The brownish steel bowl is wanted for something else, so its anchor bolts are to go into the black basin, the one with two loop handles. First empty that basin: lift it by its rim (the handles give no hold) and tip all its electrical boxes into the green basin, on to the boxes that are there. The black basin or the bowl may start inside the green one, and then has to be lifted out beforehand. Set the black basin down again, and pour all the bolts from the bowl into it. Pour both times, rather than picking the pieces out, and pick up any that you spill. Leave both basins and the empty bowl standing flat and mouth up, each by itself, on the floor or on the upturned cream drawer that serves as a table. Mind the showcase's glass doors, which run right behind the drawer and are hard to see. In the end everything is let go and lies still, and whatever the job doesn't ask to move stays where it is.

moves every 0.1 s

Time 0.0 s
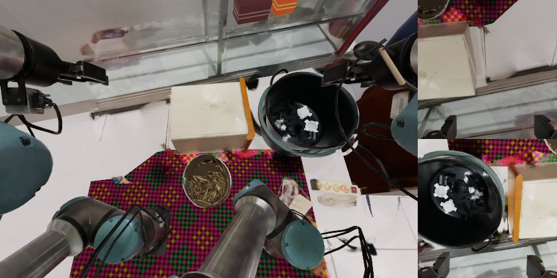C568 R578585322502588547400500504087 L425585326503588547400502503087

R498505501499499499468 L494500499
R497511503497498498468 L488500497500499499500
R491527508493495496468 L469499493499498498500
R487542512489492493490 L453499489499496497500
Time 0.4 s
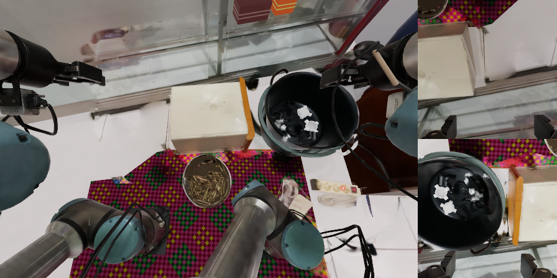C568 R577588322502589545400501502069 L422585325503588547400502502087

R484552515487490491479 L441499486499495496500
R481558516486489490494 L434498485499495495500
R481559517486490489500 L447498488500496496500
R480559517486490489500 L462498491500497497500
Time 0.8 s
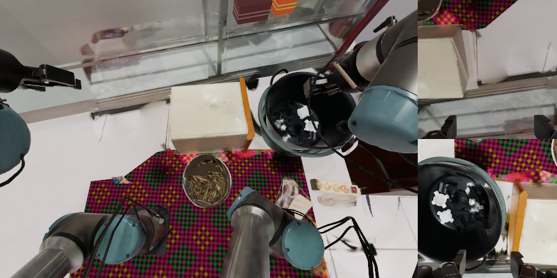C568 R573601326506594535401509493055 L408585322504589546400506498087

R477568519484489486500 L477498495
R473578522483488484500 L488499497
R471589524482487481500 L494499499
R470597525482486480500 L497499500
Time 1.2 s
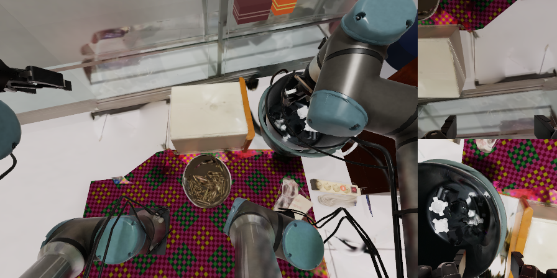C568 R568619331515596522404519481056 L403585321505589546400507497087

R476603524484488481500
R483606523486489482500
R493600520490492486500
R502593517492494490500
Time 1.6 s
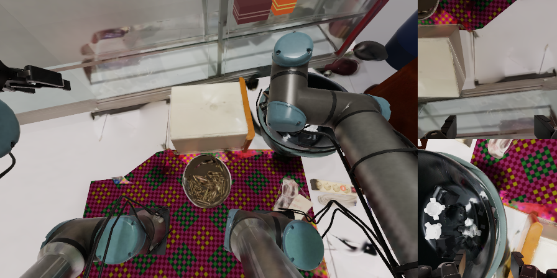C568 R563643337527595512410530470056 L403585321505589546400507497087

R506574512495496494500
R507557508497498496500
R505537504498499498500
R503522502
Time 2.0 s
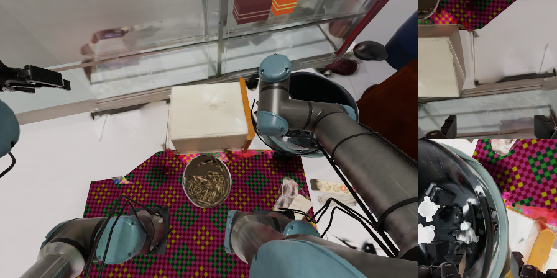C568 R565658340531595510412532466056 L403585321505588546400507497087

R502512501
R501506501
R501503500
hold
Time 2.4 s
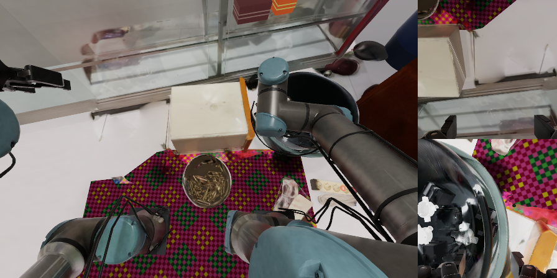C568 R565660340531595509412533466056 L403585321505588546400507497087

hold
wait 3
R501504501
R502509502
R506523505501499499500
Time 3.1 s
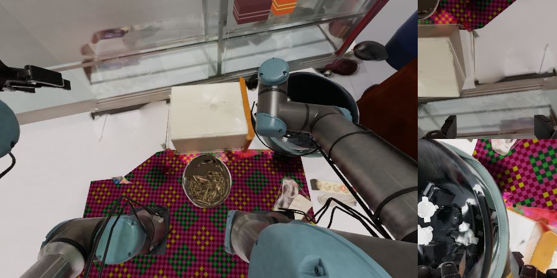C568 R566661340531595509412533466056 L403585321505588546400507497087

R510536508502499498500
R514547508
R517554508
R517552507
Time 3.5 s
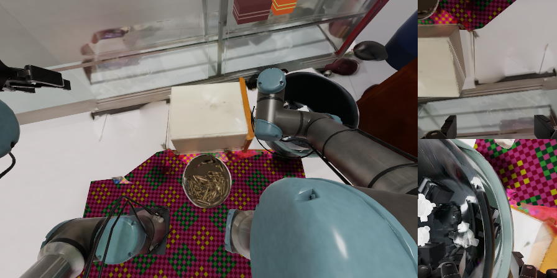C568 R569671342533594511412534466056 L403585321505588546400507497087

R517549506
R514540505
R511532504
R507522502500500500460
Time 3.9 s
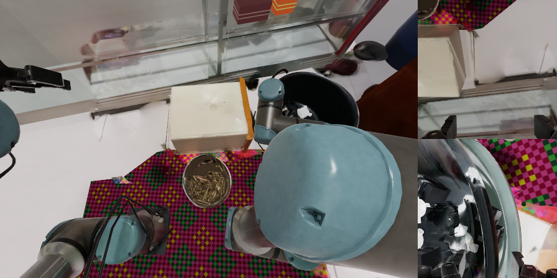C568 R572682343533594511413535466056 L403585321505588546400507497087

R504514501500500500460
R502508501500500500460
R501504500
R500502500500500500460
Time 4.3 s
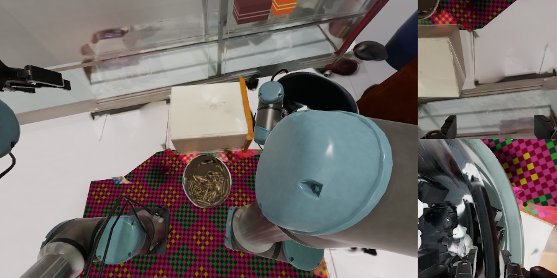C568 R573684343533594511413535466024 L403585321505588546400507497087

R500501500500500500469
R500500500500500500483
R499500500500500500484
R500500500499500500489
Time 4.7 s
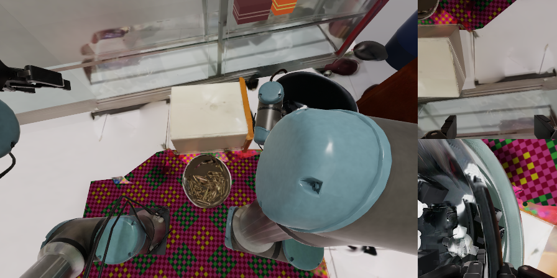C568 R573684343533594511413535466011 L403585321505588546400507497087

R500500500499500500489
R500495500500500500489
R500490500
R500475500
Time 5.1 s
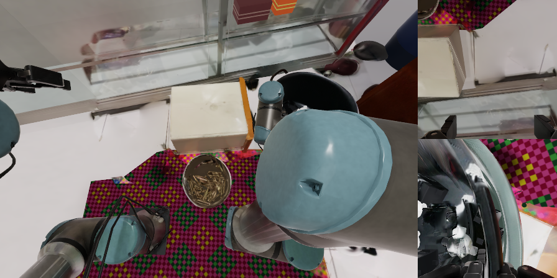C568 R573684343533594510413534466010 L403585321505588546400507497087

R500461501
R500443503
R500430503501500501490
R500421502
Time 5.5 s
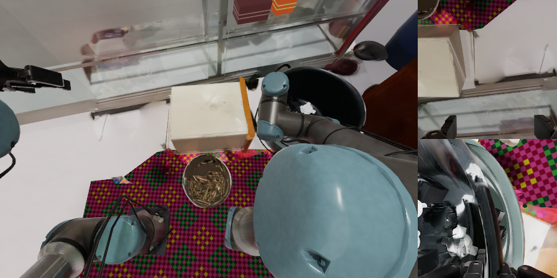C568 R573673343532594510412534466010 L403585321505588546400507497087

R499416502
R500419502501501502490
R500424501
R500439501
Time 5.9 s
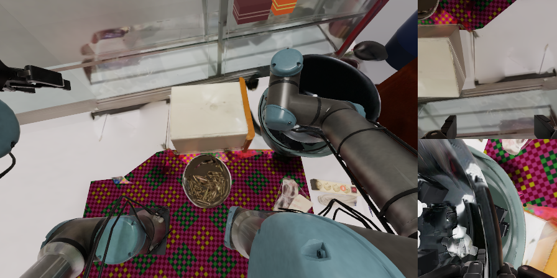C568 R572654343531595510412533466010 L403585321505588546400507497087

R500452501
R500467501
R501479502
R501487502
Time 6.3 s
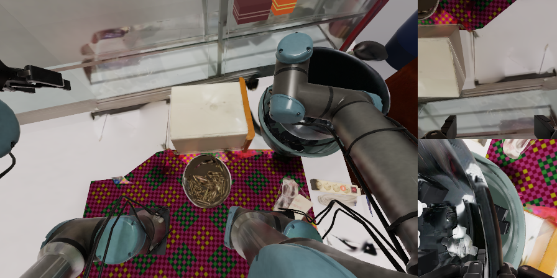C568 R572646343531595510412532466010 L403585321505588546400507497087

R501492502
R501494502
R501496502
R501496502
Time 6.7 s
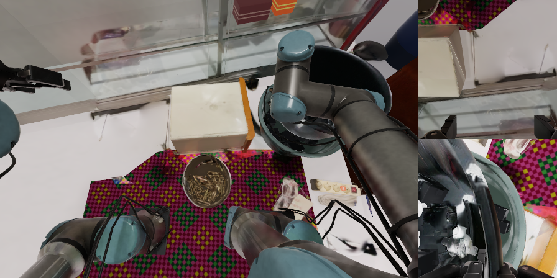C568 R572645343531595510411532466010 L403585321505588546400507497087

R501498501
hold
hold
hold
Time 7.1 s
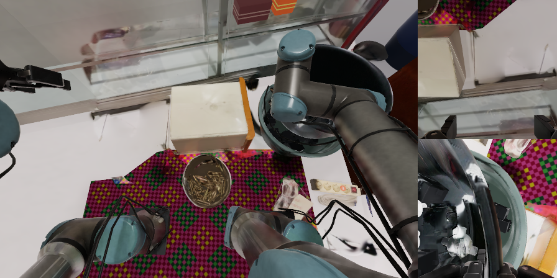C568 R573644343531595511411533467010 L403585321505588546400507497087

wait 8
R498496503501501501490
R497492506502502502490
R493479515504506504490
R489467523505509506490
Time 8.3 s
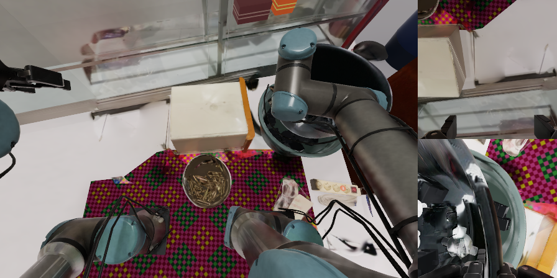C568 R572643345529595511410532469010 L403585321505588546400507497087

R484451532504514511490
R480439539502517515490
R479436540499519523490
R479435538497519530490
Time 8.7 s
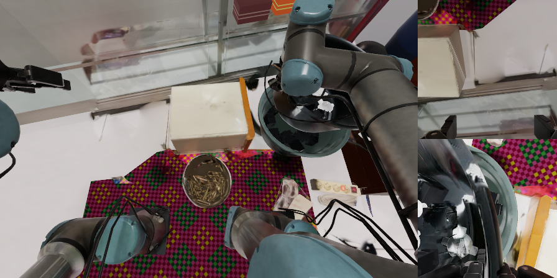C568 R568630353519598510404521481010 L403585321505588546400507497087

R483440533496518536490
R486443528496516541490
R493447523498515543490
R499450520499514544490
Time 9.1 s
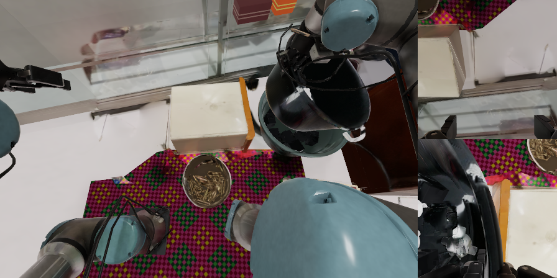C568 R564617360488599506401489495010 L403585321505589546400507497087

R508453516502513545490
R516455513504513545490
R525460509507513543490
R531463505509513542490
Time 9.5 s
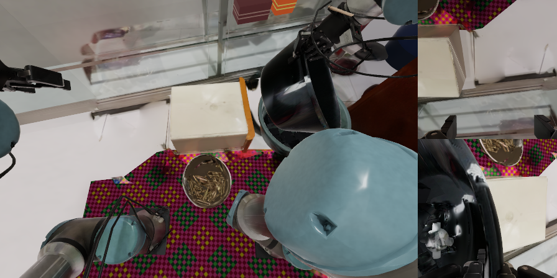C568 R567607363454588512412453504010 L403585321505589546400507497087

R536468501511513538490
R538473498512513535490
R540477496512513532490
R541480493513513530490
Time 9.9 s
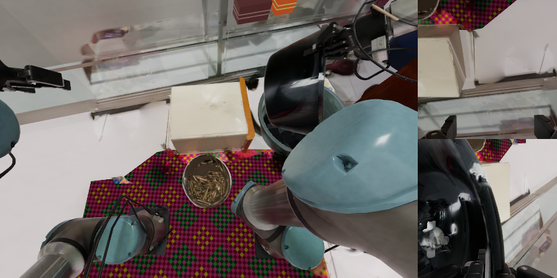C568 R576600362432569525430429507009 L403585321505588546400507497087

R541483491513514529491
R542485488514514528491
R542487486515515527491
R543489483516516526491
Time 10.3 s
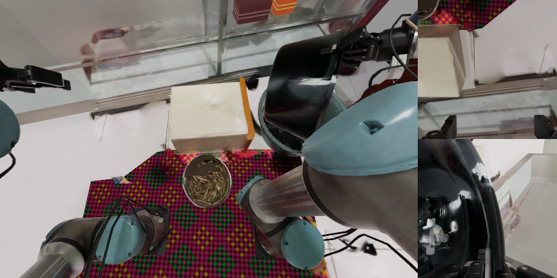C568 R585597359422548539450414504009 L403585321505588546400507497087

R542492481516517525491
R542494479517519525491
R540497477518520524491
R539499475518521524491
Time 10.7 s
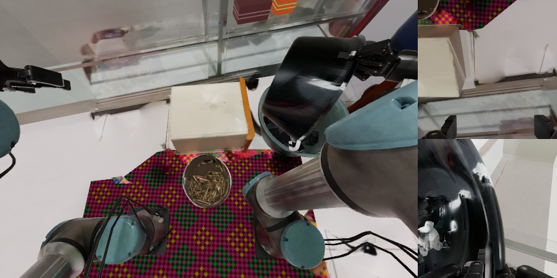C568 R595596354421524556469405497009 L403585321505588546400507497087

R538503473518522523491
R537507471518523523491
R535511470518523523491
R534514470518524522491
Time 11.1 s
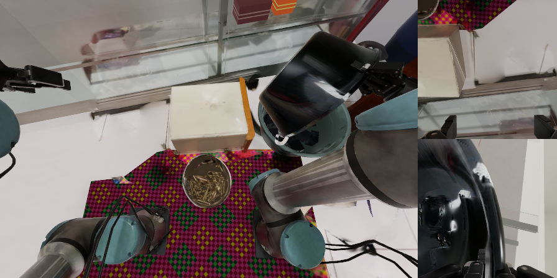C568 R604597347430500571486402486009 L403585321505588546400507497087

R530514472517522521491
R526514474515520519490
R520510480512516515491
R516508485509513512491
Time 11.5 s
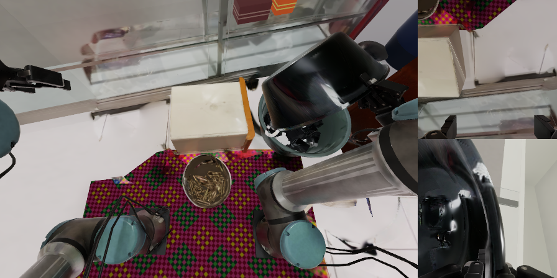C568 R610601341444480580498403474009 L403585321505588546400507497087

R510504490506508508490
R506502494504505505491
R503501496502503503491
R502500498
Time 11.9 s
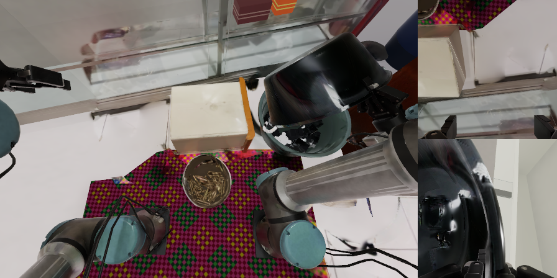C568 R612601339450474582501404470009 L403585321505588546400507497087

hold
hold
hold
hold
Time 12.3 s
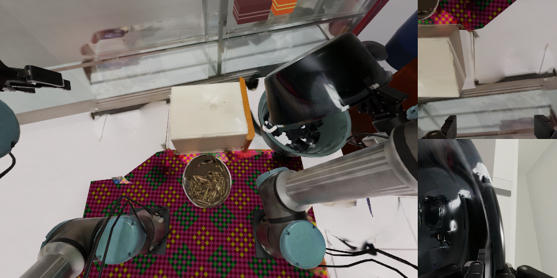C568 R612601339450474583501405470009 L403585321505588546400507497087

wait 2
R497498500498498499490
R495496501497497498490
R488490501493495496490
R482485502490493493491
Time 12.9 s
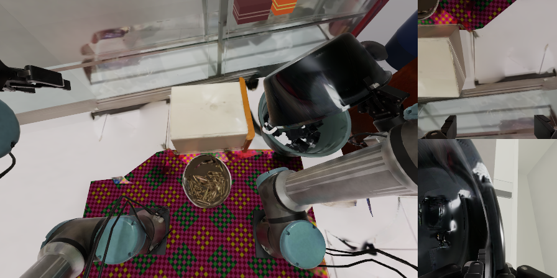C568 R611601339449476582501404473009 L403585321505588546400507497087

R473477504485491490490
R466471505481490487490
R458468506477489485490
R453466507474489484490
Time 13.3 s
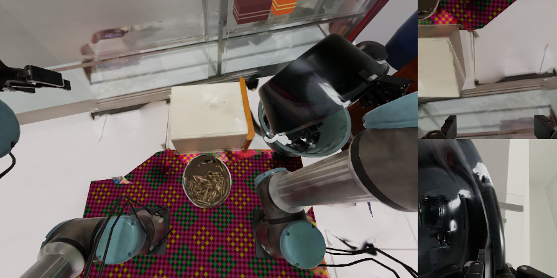C568 R603595340440493580494401487009 L403585321505588546400507497087

R448468508472490483490
R444470509471491483490
R440473509471493483490
R437476510471495482490
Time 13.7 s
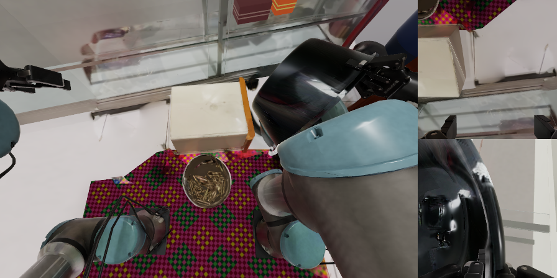C568 R589588342434520572481402510009 L403585321505588546400507497087

R433479510471497482490
R430483510471499481490
R426487510471501481490
R423490510471503481490
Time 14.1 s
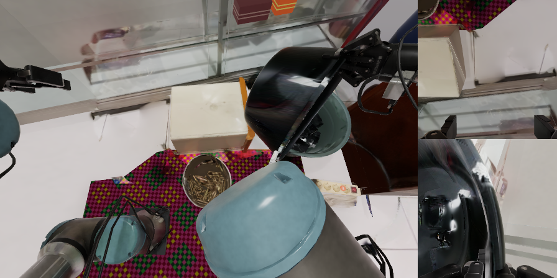C568 R573585344437547561467412534009 L403585321505588546400507497087

R418494510472506481491
R415498511472508481490
R410503512472511481490
R406507513473514481491
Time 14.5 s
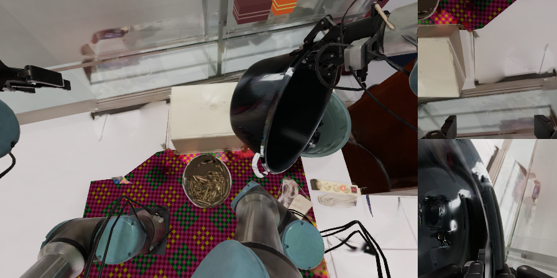C568 R552586346448571548456430557009 L403585321505588546400507497087

R399512514473518481491
R394517515474521482491
R390524515474525483491
R386530514475527484490
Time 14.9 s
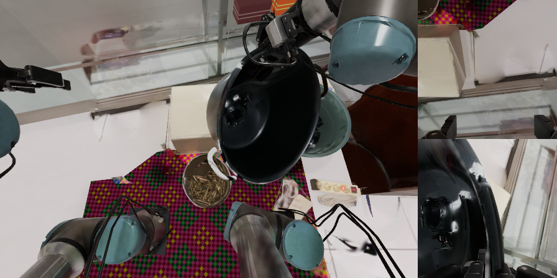C568 R528591350467588534458454578009 L403585321505588546400507497087

R385536513476529485490
R384541512476530486490
R384546510477530488490
R385550508478531490490
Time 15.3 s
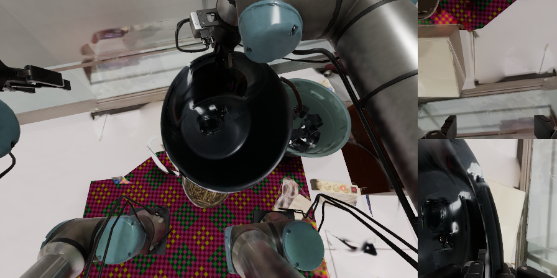C568 R501601353484597520476477594009 L403585321505588546400507497087

R386554506478531492490
R386556504479531493490
R388559503479531495491
R388561502480530496490
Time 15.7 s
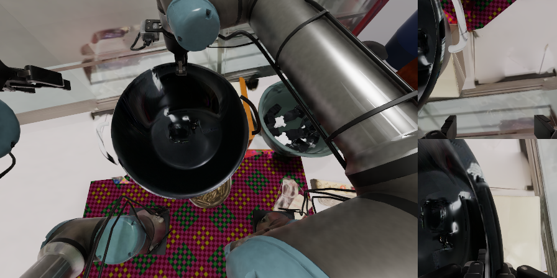C568 R474614355493600504500496600009 L403585321505588546400507497087

R390565501480530498490
R391567500481529500490
R394571499482529501491
R396573499483528502491
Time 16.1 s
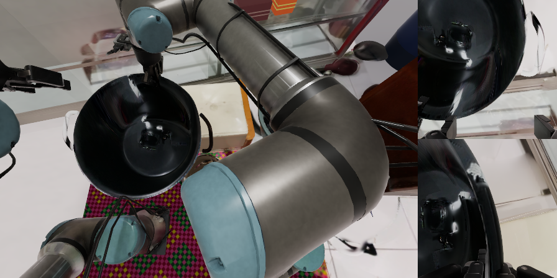C568 R449631356494599490525512596009 L403585321505588546400507497087

R401578499484527503491
R405583500485525503491
R412589501487523503490
R417594502488521503490
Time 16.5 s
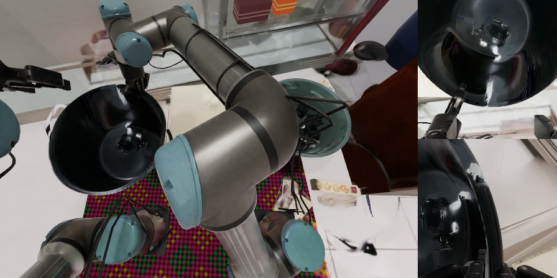C568 R426651356488597479544524586009 L403585321505588546400507497087

R426601503490519503490
R434606503492517502490
R448605503494513502490
R460601502496510502490
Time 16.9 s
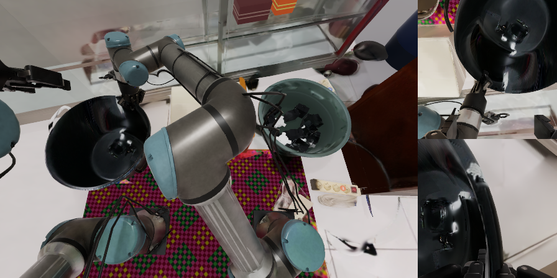C568 R411676357484595474556531577009 L403585321505588546400507497087

R473586501497506501490
R483572500499504501490
R490554500
R494540500
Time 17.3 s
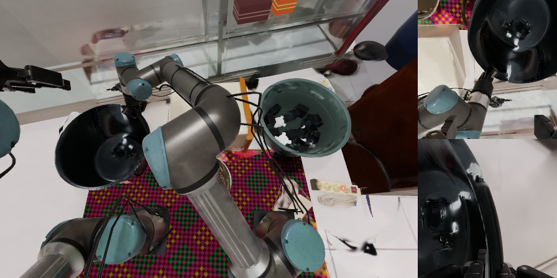C568 R406694357482595473559532574009 L403585321505588546400507497087

R496529499
R497520499
R497513499500500501540
R497507499500500501540
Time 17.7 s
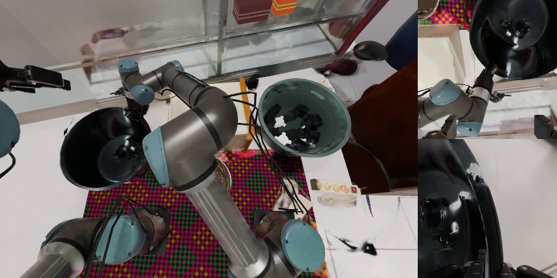C568 R406700357482595473559532574009 L403585321505588546400507497087

R497503499500499501540
R497501499500499501540
R498501499500499501539
R498500500500500501524
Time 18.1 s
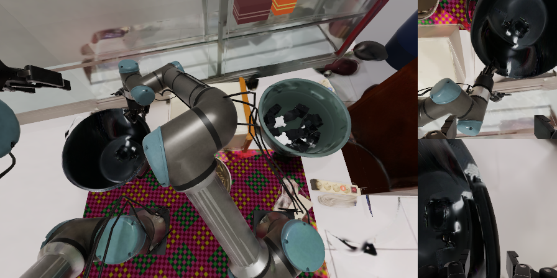C568 R406701357482594473559533574047 L403585321505588546400507497087

R498500500500500500510
R499500500500500500506
hold
hold
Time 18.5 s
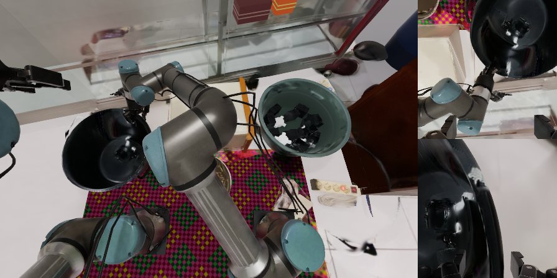C568 R405701357481594473558533574055 L403585321505588546400507497087

hold
hold
R503492502 L503506498498500500460
R504485504 L506512496497501499460
R507463510 L513527491493501498460
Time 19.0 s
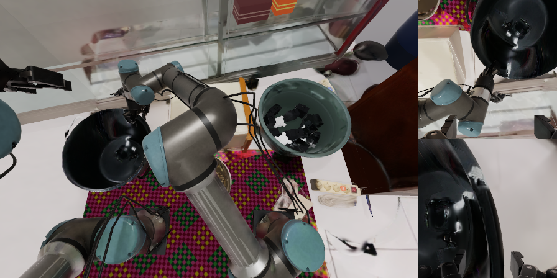C568 R406700357482594472559533574055 L404586321505589545400507497081

R510442517 L520542486489501497490
R523431516499501500500 L528556481485502496471
R535426512498502499500 L533567477482502495486
R559436497495505497500 L537575473479502495500
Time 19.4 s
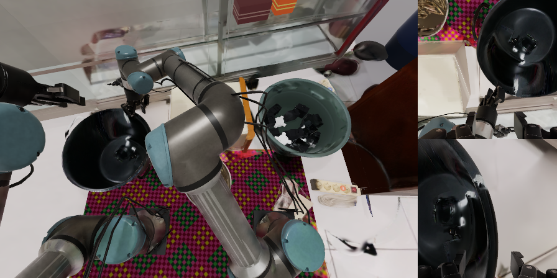C568 R411686360482594472559533573055 L410598317508593535401510498047

R579447483492508495500 L540580471477502494500
R595462467490510494488 L540581469477502495500
R605472457489511493488 L540580469477502495500
R610480450489512493488 L539577469478502495500
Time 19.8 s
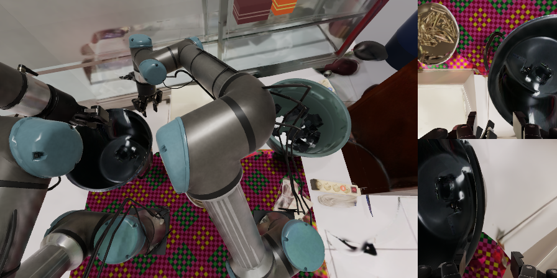C568 R431675354484593466566536566052 L419617310513598517401514497046

R612486445489513493490 L539575469478502496500
R612490442490513493500 L538573469478502496500
R612493440491514493500 L537571469479502497500
R611495438492515494500 L537570468479502497500
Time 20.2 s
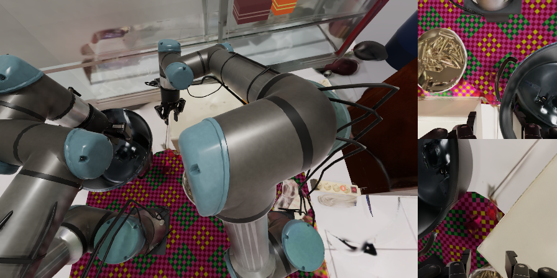C568 R458673341486590459575537555043 L428635303516599499401516496046

R610498437492515494500 L537569468479502497500
R608502435493515495500 L537568467480502498500
R607506433494515495500 L536568467480502498500
R604512430496515495500 L536568466480502498500
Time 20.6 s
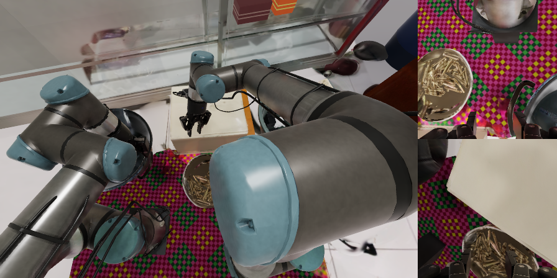C568 R485673325485588456583536543043 L437651295518597482402517495046

R601516426498515494500 L537568465480501498500
R595524422500515493500 L538571463480501497500
R591529419502514492500 L540573462480500497500
R582542419504513491500 L543581460481499496500
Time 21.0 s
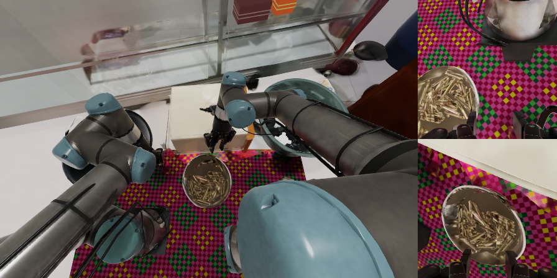C568 R508678307484589457589531532043 L446668287520592466402519493046

R574552420504512490500 L545587459482498494500
R557561432504510491500 L542589462485498494500
R541566444503508493500 L539588465488497494500
R526556460502506495500 L529571471492498495500
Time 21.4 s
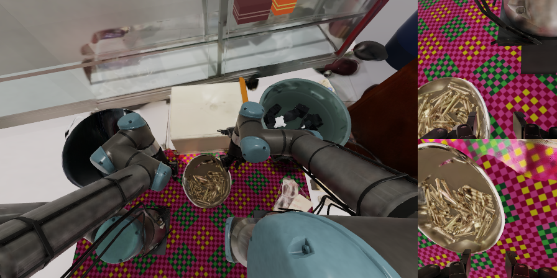C568 R523691290487591461594524525043 L457690279525586454403522488046

R516546472502504496500 L521555477495498496500
R509530482501502498500 L512535484497499497500
R505518489 L507520490
R502509494 L503510494
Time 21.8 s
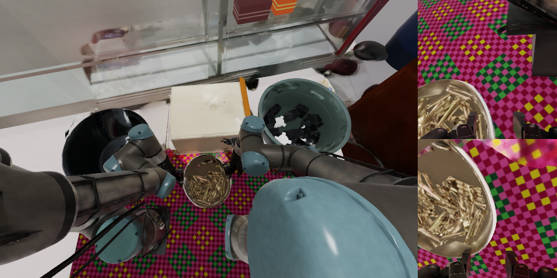C568 R526700285489592462595521523043 L461700274528583452404524487046

R501505497 L502505497
R500502498 L501502498
hold
hold
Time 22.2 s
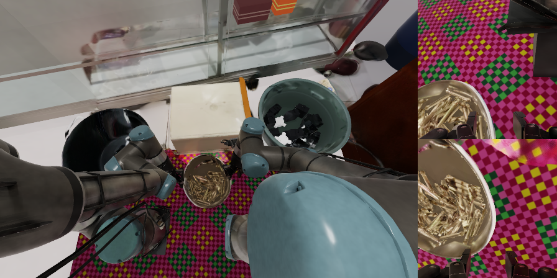C568 R526701284489592462595521523043 L461701274528583452404524487046

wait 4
R499504501 L501505501
R498510501 L502510501
R496524502 L507524503
R494538502 L510537504
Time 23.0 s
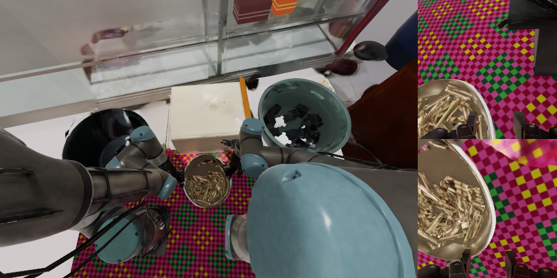C568 R525703285488592462595521523043 L462703274528583452404524487046

R491549500 L513548504
R489556498 L515555504
R489554497 L514553503
R490551497 L513550503
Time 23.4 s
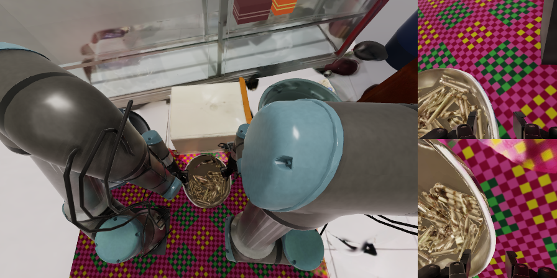C568 R523715285488592462595521523043 L465715275528583452404524486046

R492542497 L510541502
R493534497 L508533502
R495523498500500500460 L506523501500499500460
R497514499500500500460 L504514501500499500460
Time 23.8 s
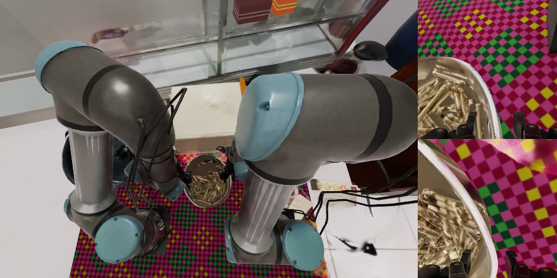C568 R522724284488592462595521523043 L467724275528583452404524486046

R498508499500500500460 L502508501500500500460
R499504499 L501504501
R499502500500500499467 L501502501500500500466
R500502500500501499481 L501501501500500500482
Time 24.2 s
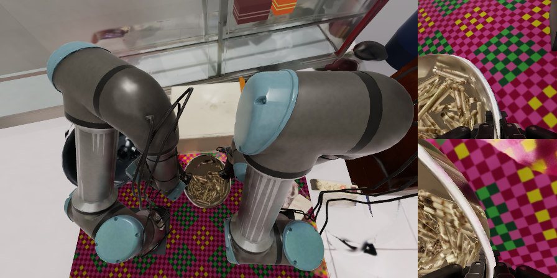C568 R522725284489592462595521523007 L467725275528583452404524486009

R499501500500501500492 L499500501500500501492
R501498500500500500493 L497497502500500501492
R502498500500500500492 L498498502500500500491
R502498500 L498498502
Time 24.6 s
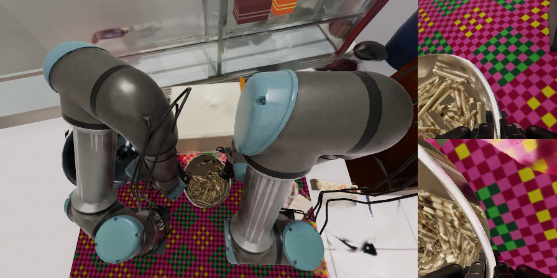C568 R521725284488592462595521522007 L467725275528583451404524486009

R502498500 L499499501
R502499500
R502499500
R502499500
R502499500
R503495500 L498495500
R503490500 L498491500
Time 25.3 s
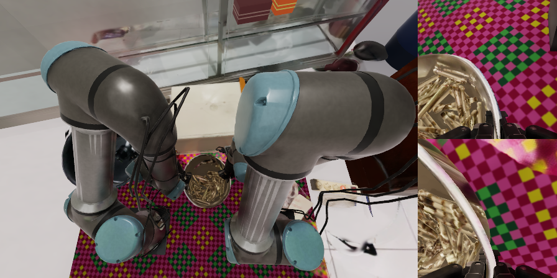C568 R521725284488592462595521522007 L467724276528583451404524486008

R503477500 L498478500
R503466500 L498466500
R502457500 L498457499
R502451499 L498451499
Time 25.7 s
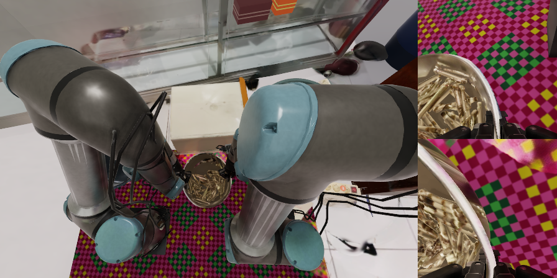C568 R521718284488592462595521522007 L467717276528583451404525486008

R502456499 L498457499
R502463500 L498464499
R502475500 L498476499
R502485500 L498485499
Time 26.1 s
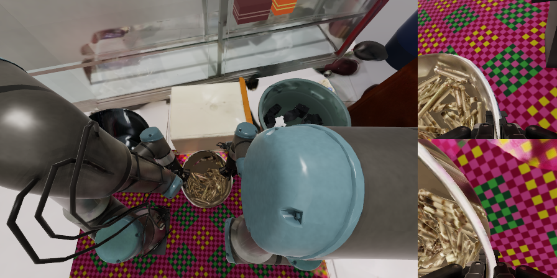C568 R521709284488592462595521522007 L467708276528583451404525486008

R502492500 L498492499
R502496501 L498496499
R502498501 L498498499
R502498501 L498499499
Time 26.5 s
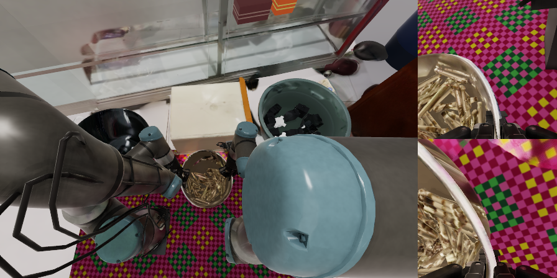C568 R521707284488592462595521522007 L467707276528583452404525486008

R502499501 L498500499
R502499501 L498500499
R502499501 L498500499
R502499501 L498500499
R502499501 L498500499
R502499501 L498500499
R502499501 L498500499
R502499501 L498500499
R501496502 L497497501
R500493503500501499492 L495495502500501501492
R495484503499503499492 L490485505499503501492
R491477503499504500492 L485477508499504501492
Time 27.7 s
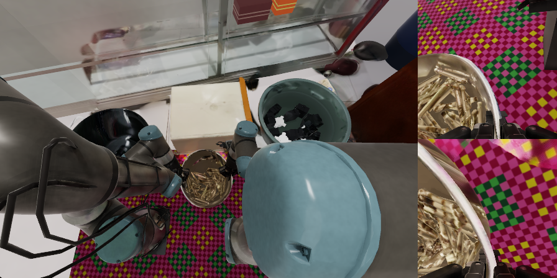C568 R521706284488592462595521521007 L466705276528583451404524487008

R480461504498506500492 L474461512499506501492
R470447505499506500492 L464447515499506501492
R457434510499506500492 L451434519499506501492
R447426514500505500492 L442426521499505501492
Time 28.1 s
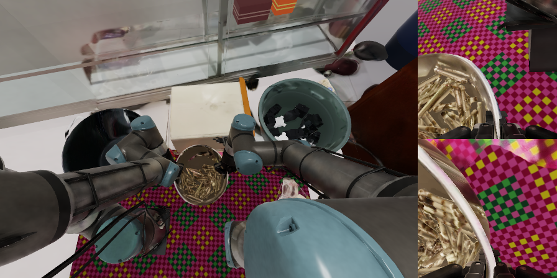C568 R514695286486591461596522516007 L459694280525582449403524491008

R437424519 L432425523500503500492
R430424522500501499492 L425425523
R423430527 L419432525
R419436531500499499492 L414438527500499500492
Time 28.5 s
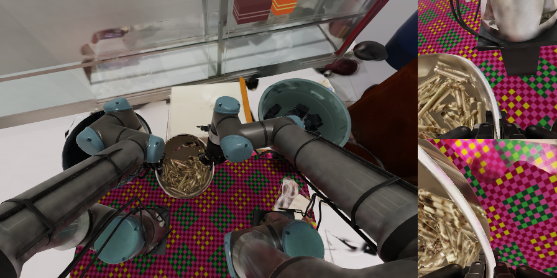C568 R498677291485591461596522515007 L443677287524582449403524493008

R414448536500498499492 L410448530
R410458540500497499492 L406458533499497500492
R407470544500497499492 L404469536499497500492
R405479546500496499492 L402479537499497500492
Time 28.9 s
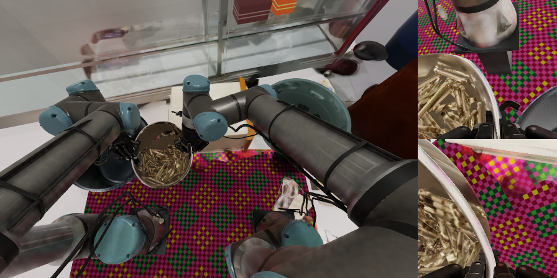C568 R476667301486591461596521516007 L421666296526582449403524491008

R404489548501496499492 L401488539500497500492
R404496549501496499492 L400495540500497500492
R404503550502496500492 L401503541502496501492
R404509550503496500492 L401509541503496501492
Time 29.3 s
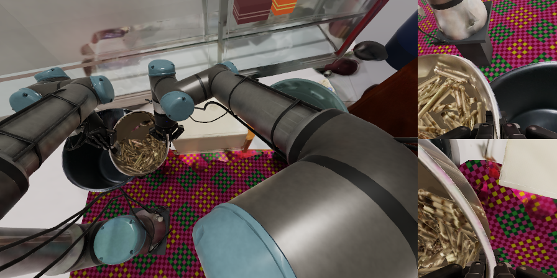C568 R453665313488591461596521520007 L399665306527582450404525488008

R406516551506496501492 L403516542505496501492
R408522552508496501492 L404522543508496502492
R411529555513495503492 L408528544513495503492
R413535557518495504492 L410533545518495505492
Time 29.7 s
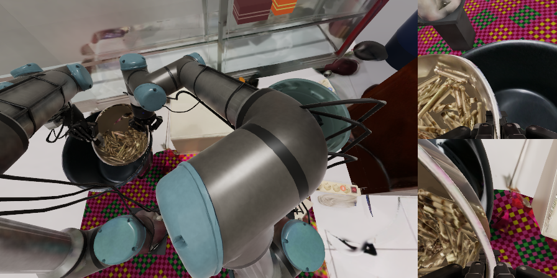C568 R431670326488593466595521525007 L377670317528586457404525486008

R420535557525494506492 L418532544525494507492
R426533557531494508492 L424530542530494509492
R438524551534494508492 L436522536533494510492
R449516545535494509492 L447515531535494510492
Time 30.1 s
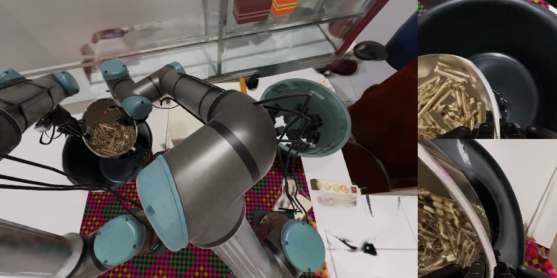C568 R413678339484598488592519534007 L359677327525595479403522487008

R460507537534495508492 L458508524534495509492
R467501532533496508492 L465501519533495509492
R473496527532496508492 L471496515532496509492
R477492524531496508492 L475493512531496509492
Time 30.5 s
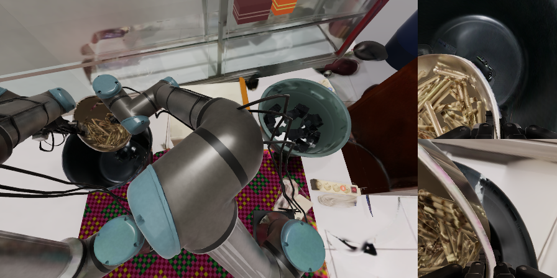C568 R403680347477596514589515543007 L350679333518598507403519488008

R481489521531496508492 L478490510530496509492
R483486518530496509492 L481488508530496509492
R485483516530497509492 L482485506530496510492
R486481514530497509492 L484482504530496510492
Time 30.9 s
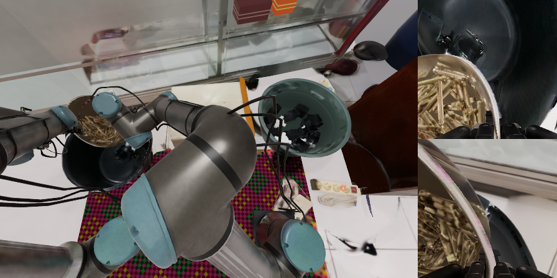C568 R399678351470588537587509549007 L346677335511594531402515489009

R488478512530497509492 L485479502530496510492
R489476510531497509492 L487477501530496510491
R491473508531497509492 L488474499530497510491
R492471507531497509492 L490472497530497511491
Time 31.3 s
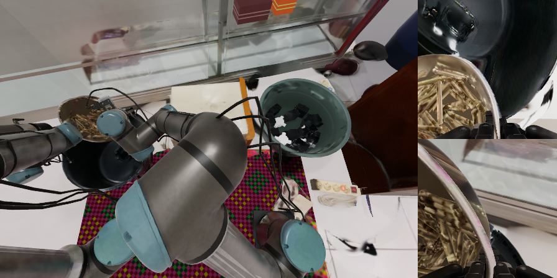C568 R395673354462574556585503553007 L343673336503584554401511489009

R494468504530497509492 L491470496530497511491
R495465503530498510492 L493467494530497511491
R496461500530498510492 L494465493530497510491
R497458499530498510492 L495462491530497510491
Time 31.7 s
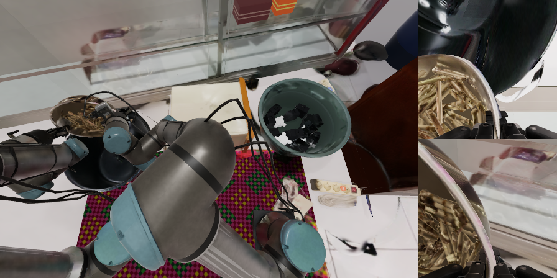C568 R393665354456555571583496555007 L341666335496568573401505489009

R499455497530498509492 L496460490530497510491
R500452495530498509492 L497458489530497510491
R501449493530498509492 L498455488530497509491
R502447491531499509492 L499453486530497509491
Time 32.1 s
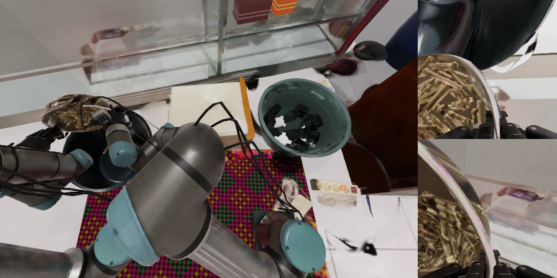C568 R392655353450532581582489555007 L341656334489547588401501488009

R503444489531499509492 L500451485530497509491
R503441488531499508492 L501450484530498509491
R504443487529500507492 L501453485528498508491
R504445487527500507492 L501455485526499507491
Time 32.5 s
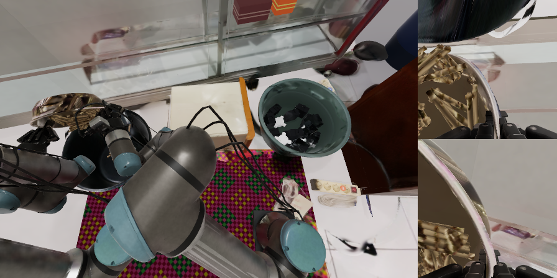C568 R392641350448508585583480553007 L341644330485523596401498485009

R504456489521500505492 L501464488521499505491
R504466491516500504492 L501473490516499504491
R504478494511500503492 L501483493510500502491
R503486497506501502492 L500490495506500502491
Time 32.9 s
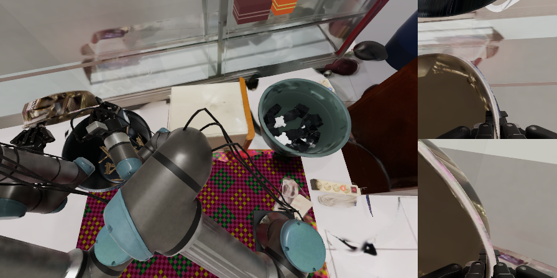C568 R393633347448493585583476550007 L342637328485508598401497485009

R502492499504501501492 L499495497503500501491
R502496500 L498497498
R502497501 L498498499
R502498501 L498499499
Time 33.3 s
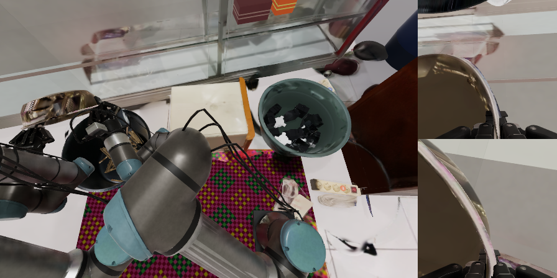C568 R393631347448491585584475549007 L342636328485506599401496485008

R502499501 L498499499
R502499501
R502500501
R502500502
R502500502
R502500502
R502500502
R502500502
R504500504497501500492 L501500502498499499492
R507501507495501499492 L504500504496500499492
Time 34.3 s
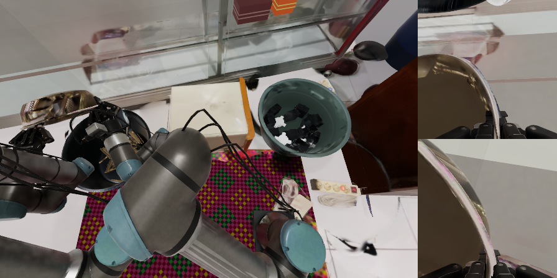C568 R393631347448491585584475549007 L342636328485506599401497485008

R517504512489502498492 L514501510490501498492
R527506516483503497492 L523501515484502497492
R541509520476505495493 L536502521477504495492
R551511523471506494493 L546504526471505494492
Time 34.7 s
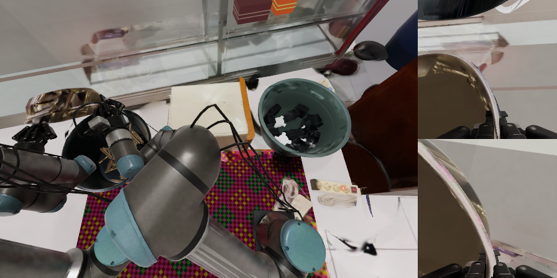C568 R398632350449503586584479550007 L346636331487518597401498487008

R561512523467507492493 L555506528467506493492
R568513523464508491493 L561507529464507492492
R573513520462508490493 L567508528462507492492
R577513518461509490493 L570509526461508491492
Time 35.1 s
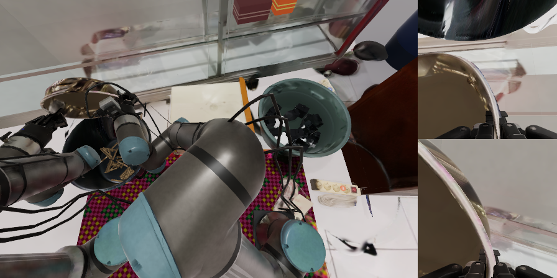C568 R413635355456531584586487550007 L360637339495546589400502493009

R582512515460509490493 L575509523460508491492
R585510512459509490493 L579507521459509490492
R591508509457509489493 L585505518457508490492
R596507506455509489493 L589504516455508490492
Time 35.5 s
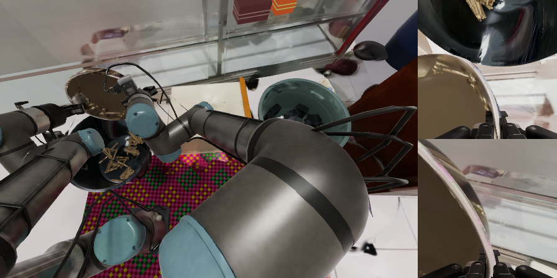C568 R432638359465561571588496547007 L379640345506573568400509498009

R601505503453509489493 L595502513453508490492
R605504500451509489493 L599501510451508490492
R609502497449508490493 L603499507450507491492
R612501495448508490493 L606498504449507491492
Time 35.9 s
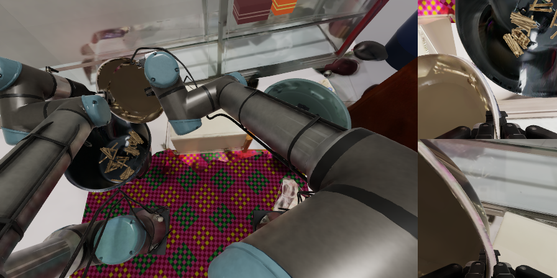C568 R456639361476587543591505540007 L402641349517593534402518499008

R615502492448507491493 L609500502448506492492
R616502490447507491492 L611502500448506492492
R617510489447506491492 L612511498448506492492
R616517489447506491492 L612519497448505492492
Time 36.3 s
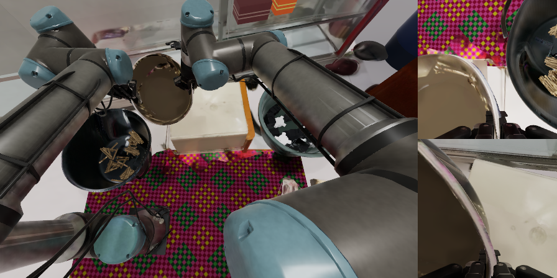C568 R484641359485599503594513531007 L429642350525596491403525495008

R605537490452505492492 L600539496452504493492
R594553491457504493492 L589556496457504494492
R570566493468503495492 L566569497468503496492
R550575495477502496492 L546578497477502497492
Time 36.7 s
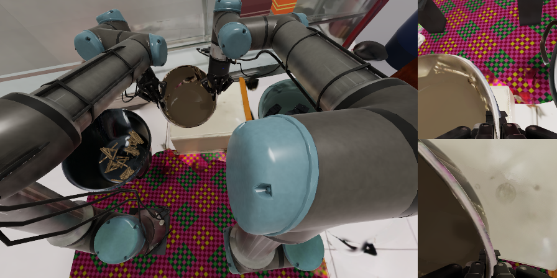C568 R506653357490594468596518523007 L451653349529585457404527489008

R531569496486501498492 L527572497486501498492
R518561497492501499492 L514564497492501499492
R510548497496501499492 L506550497496500500492
R506537497 L502538497
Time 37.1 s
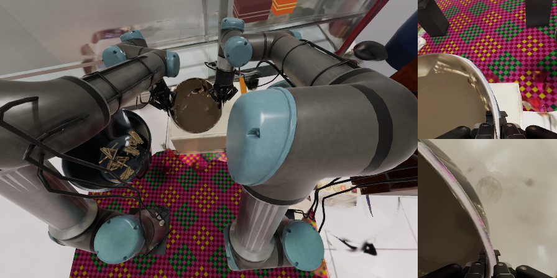C568 R511667357491591460596518521007 L456668349530581450405528487008

R504527497 L500528497
R503520497 L499520497
R503513498499501500536 L499514497499501500537
R503508498499500500536 L499509497499501500537
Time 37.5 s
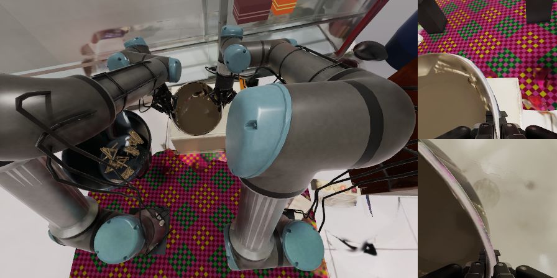C568 R511673357491591460596518520007 L457674349530581450405527487008

R503505498499500500536 L499505497499501500537
R502503498499500500536 L499503497500501501537
R500502498499500500528 L500502497500500500527
R499501497499501500514 L500501498500500500512
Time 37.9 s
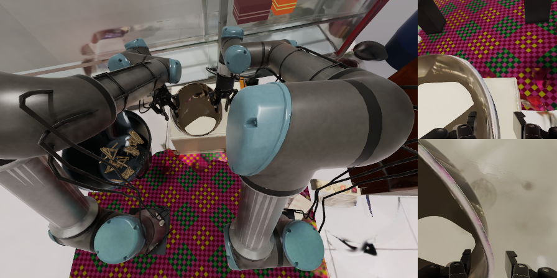C568 R512673357491591460596518521043 L456675349530581449405527487045

R499501498
R499500498
hold
hold
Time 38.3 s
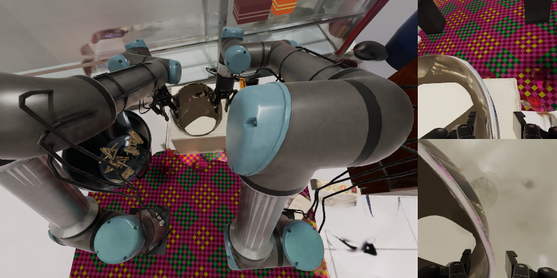C568 R512674356491591459596518520043 L456675348530581449405527487045

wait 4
R502493501 L499494500
R503487501 L497488500
R506468503 L491470500
R509451505 L486454500
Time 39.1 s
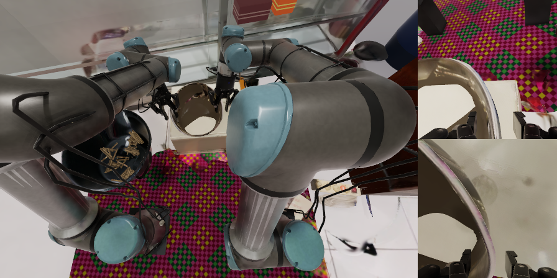C568 R512671356491591459596518519043 L456672348530581449405527487045

R511432506 L483435500
R512419506 L482422500
R510414505 L484417500
R509414504 L486416499
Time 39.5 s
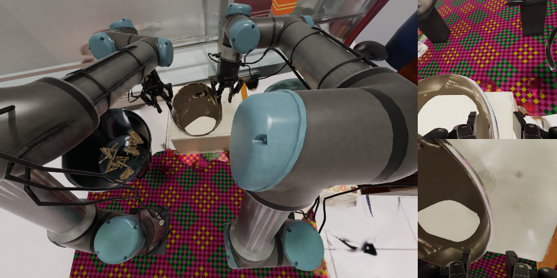C568 R515654357491591459596518519043 L452655349530581449405527487045

R506428502 L489430499
R504442501 L492444499
R503461501 L495464499
R502476501 L497478500
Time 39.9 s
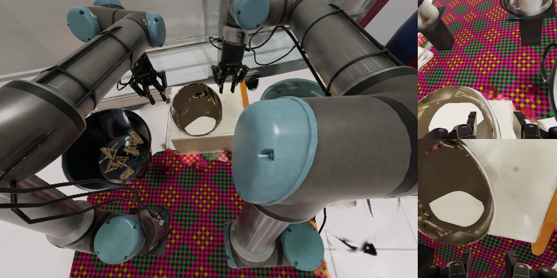C568 R516639358491591459596518519043 L450640348530581449405527487045

R502486501 L498489500
R501492501 L499495500
R501495501 L499498500
R501497501
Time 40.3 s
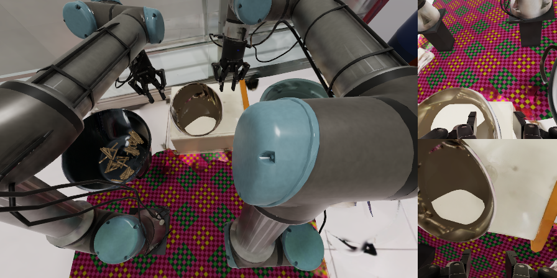C568 R516637358491591459596518519043 L450638348530581449405527487045

hold
hold
hold
hold
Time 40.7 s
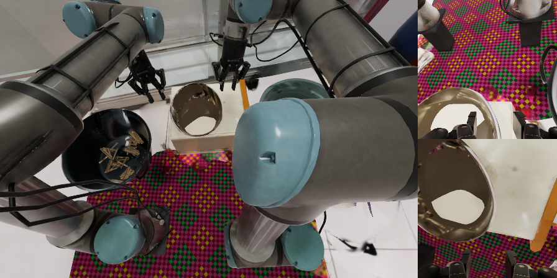C568 R516636358491591459596518519043 L450638348530581449405527487045

hold
hold
hold
hold
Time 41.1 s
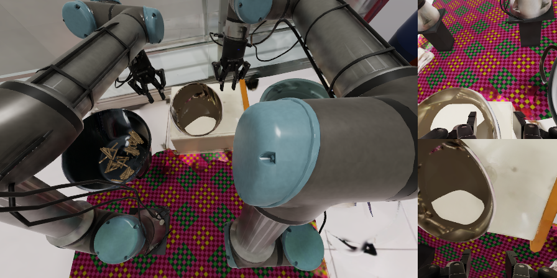C568 R516636358491591460596518520043 L449638348530581449405527487045

hold
hold
hold
hold
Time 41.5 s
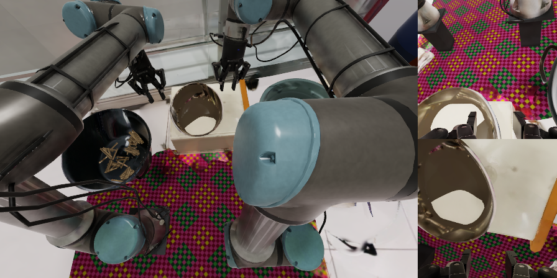C568 R516636358491591459596518520043 L449638348530581449405527487045

hold
hold
hold
hold
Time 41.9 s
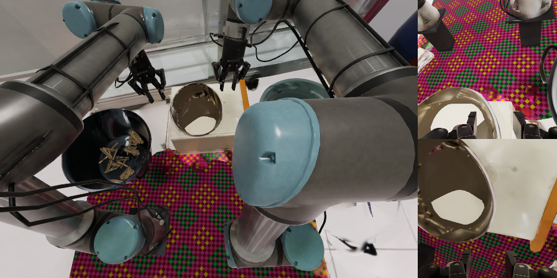C568 R516636358491591459596518520043 L449638348530581449405527487045

done
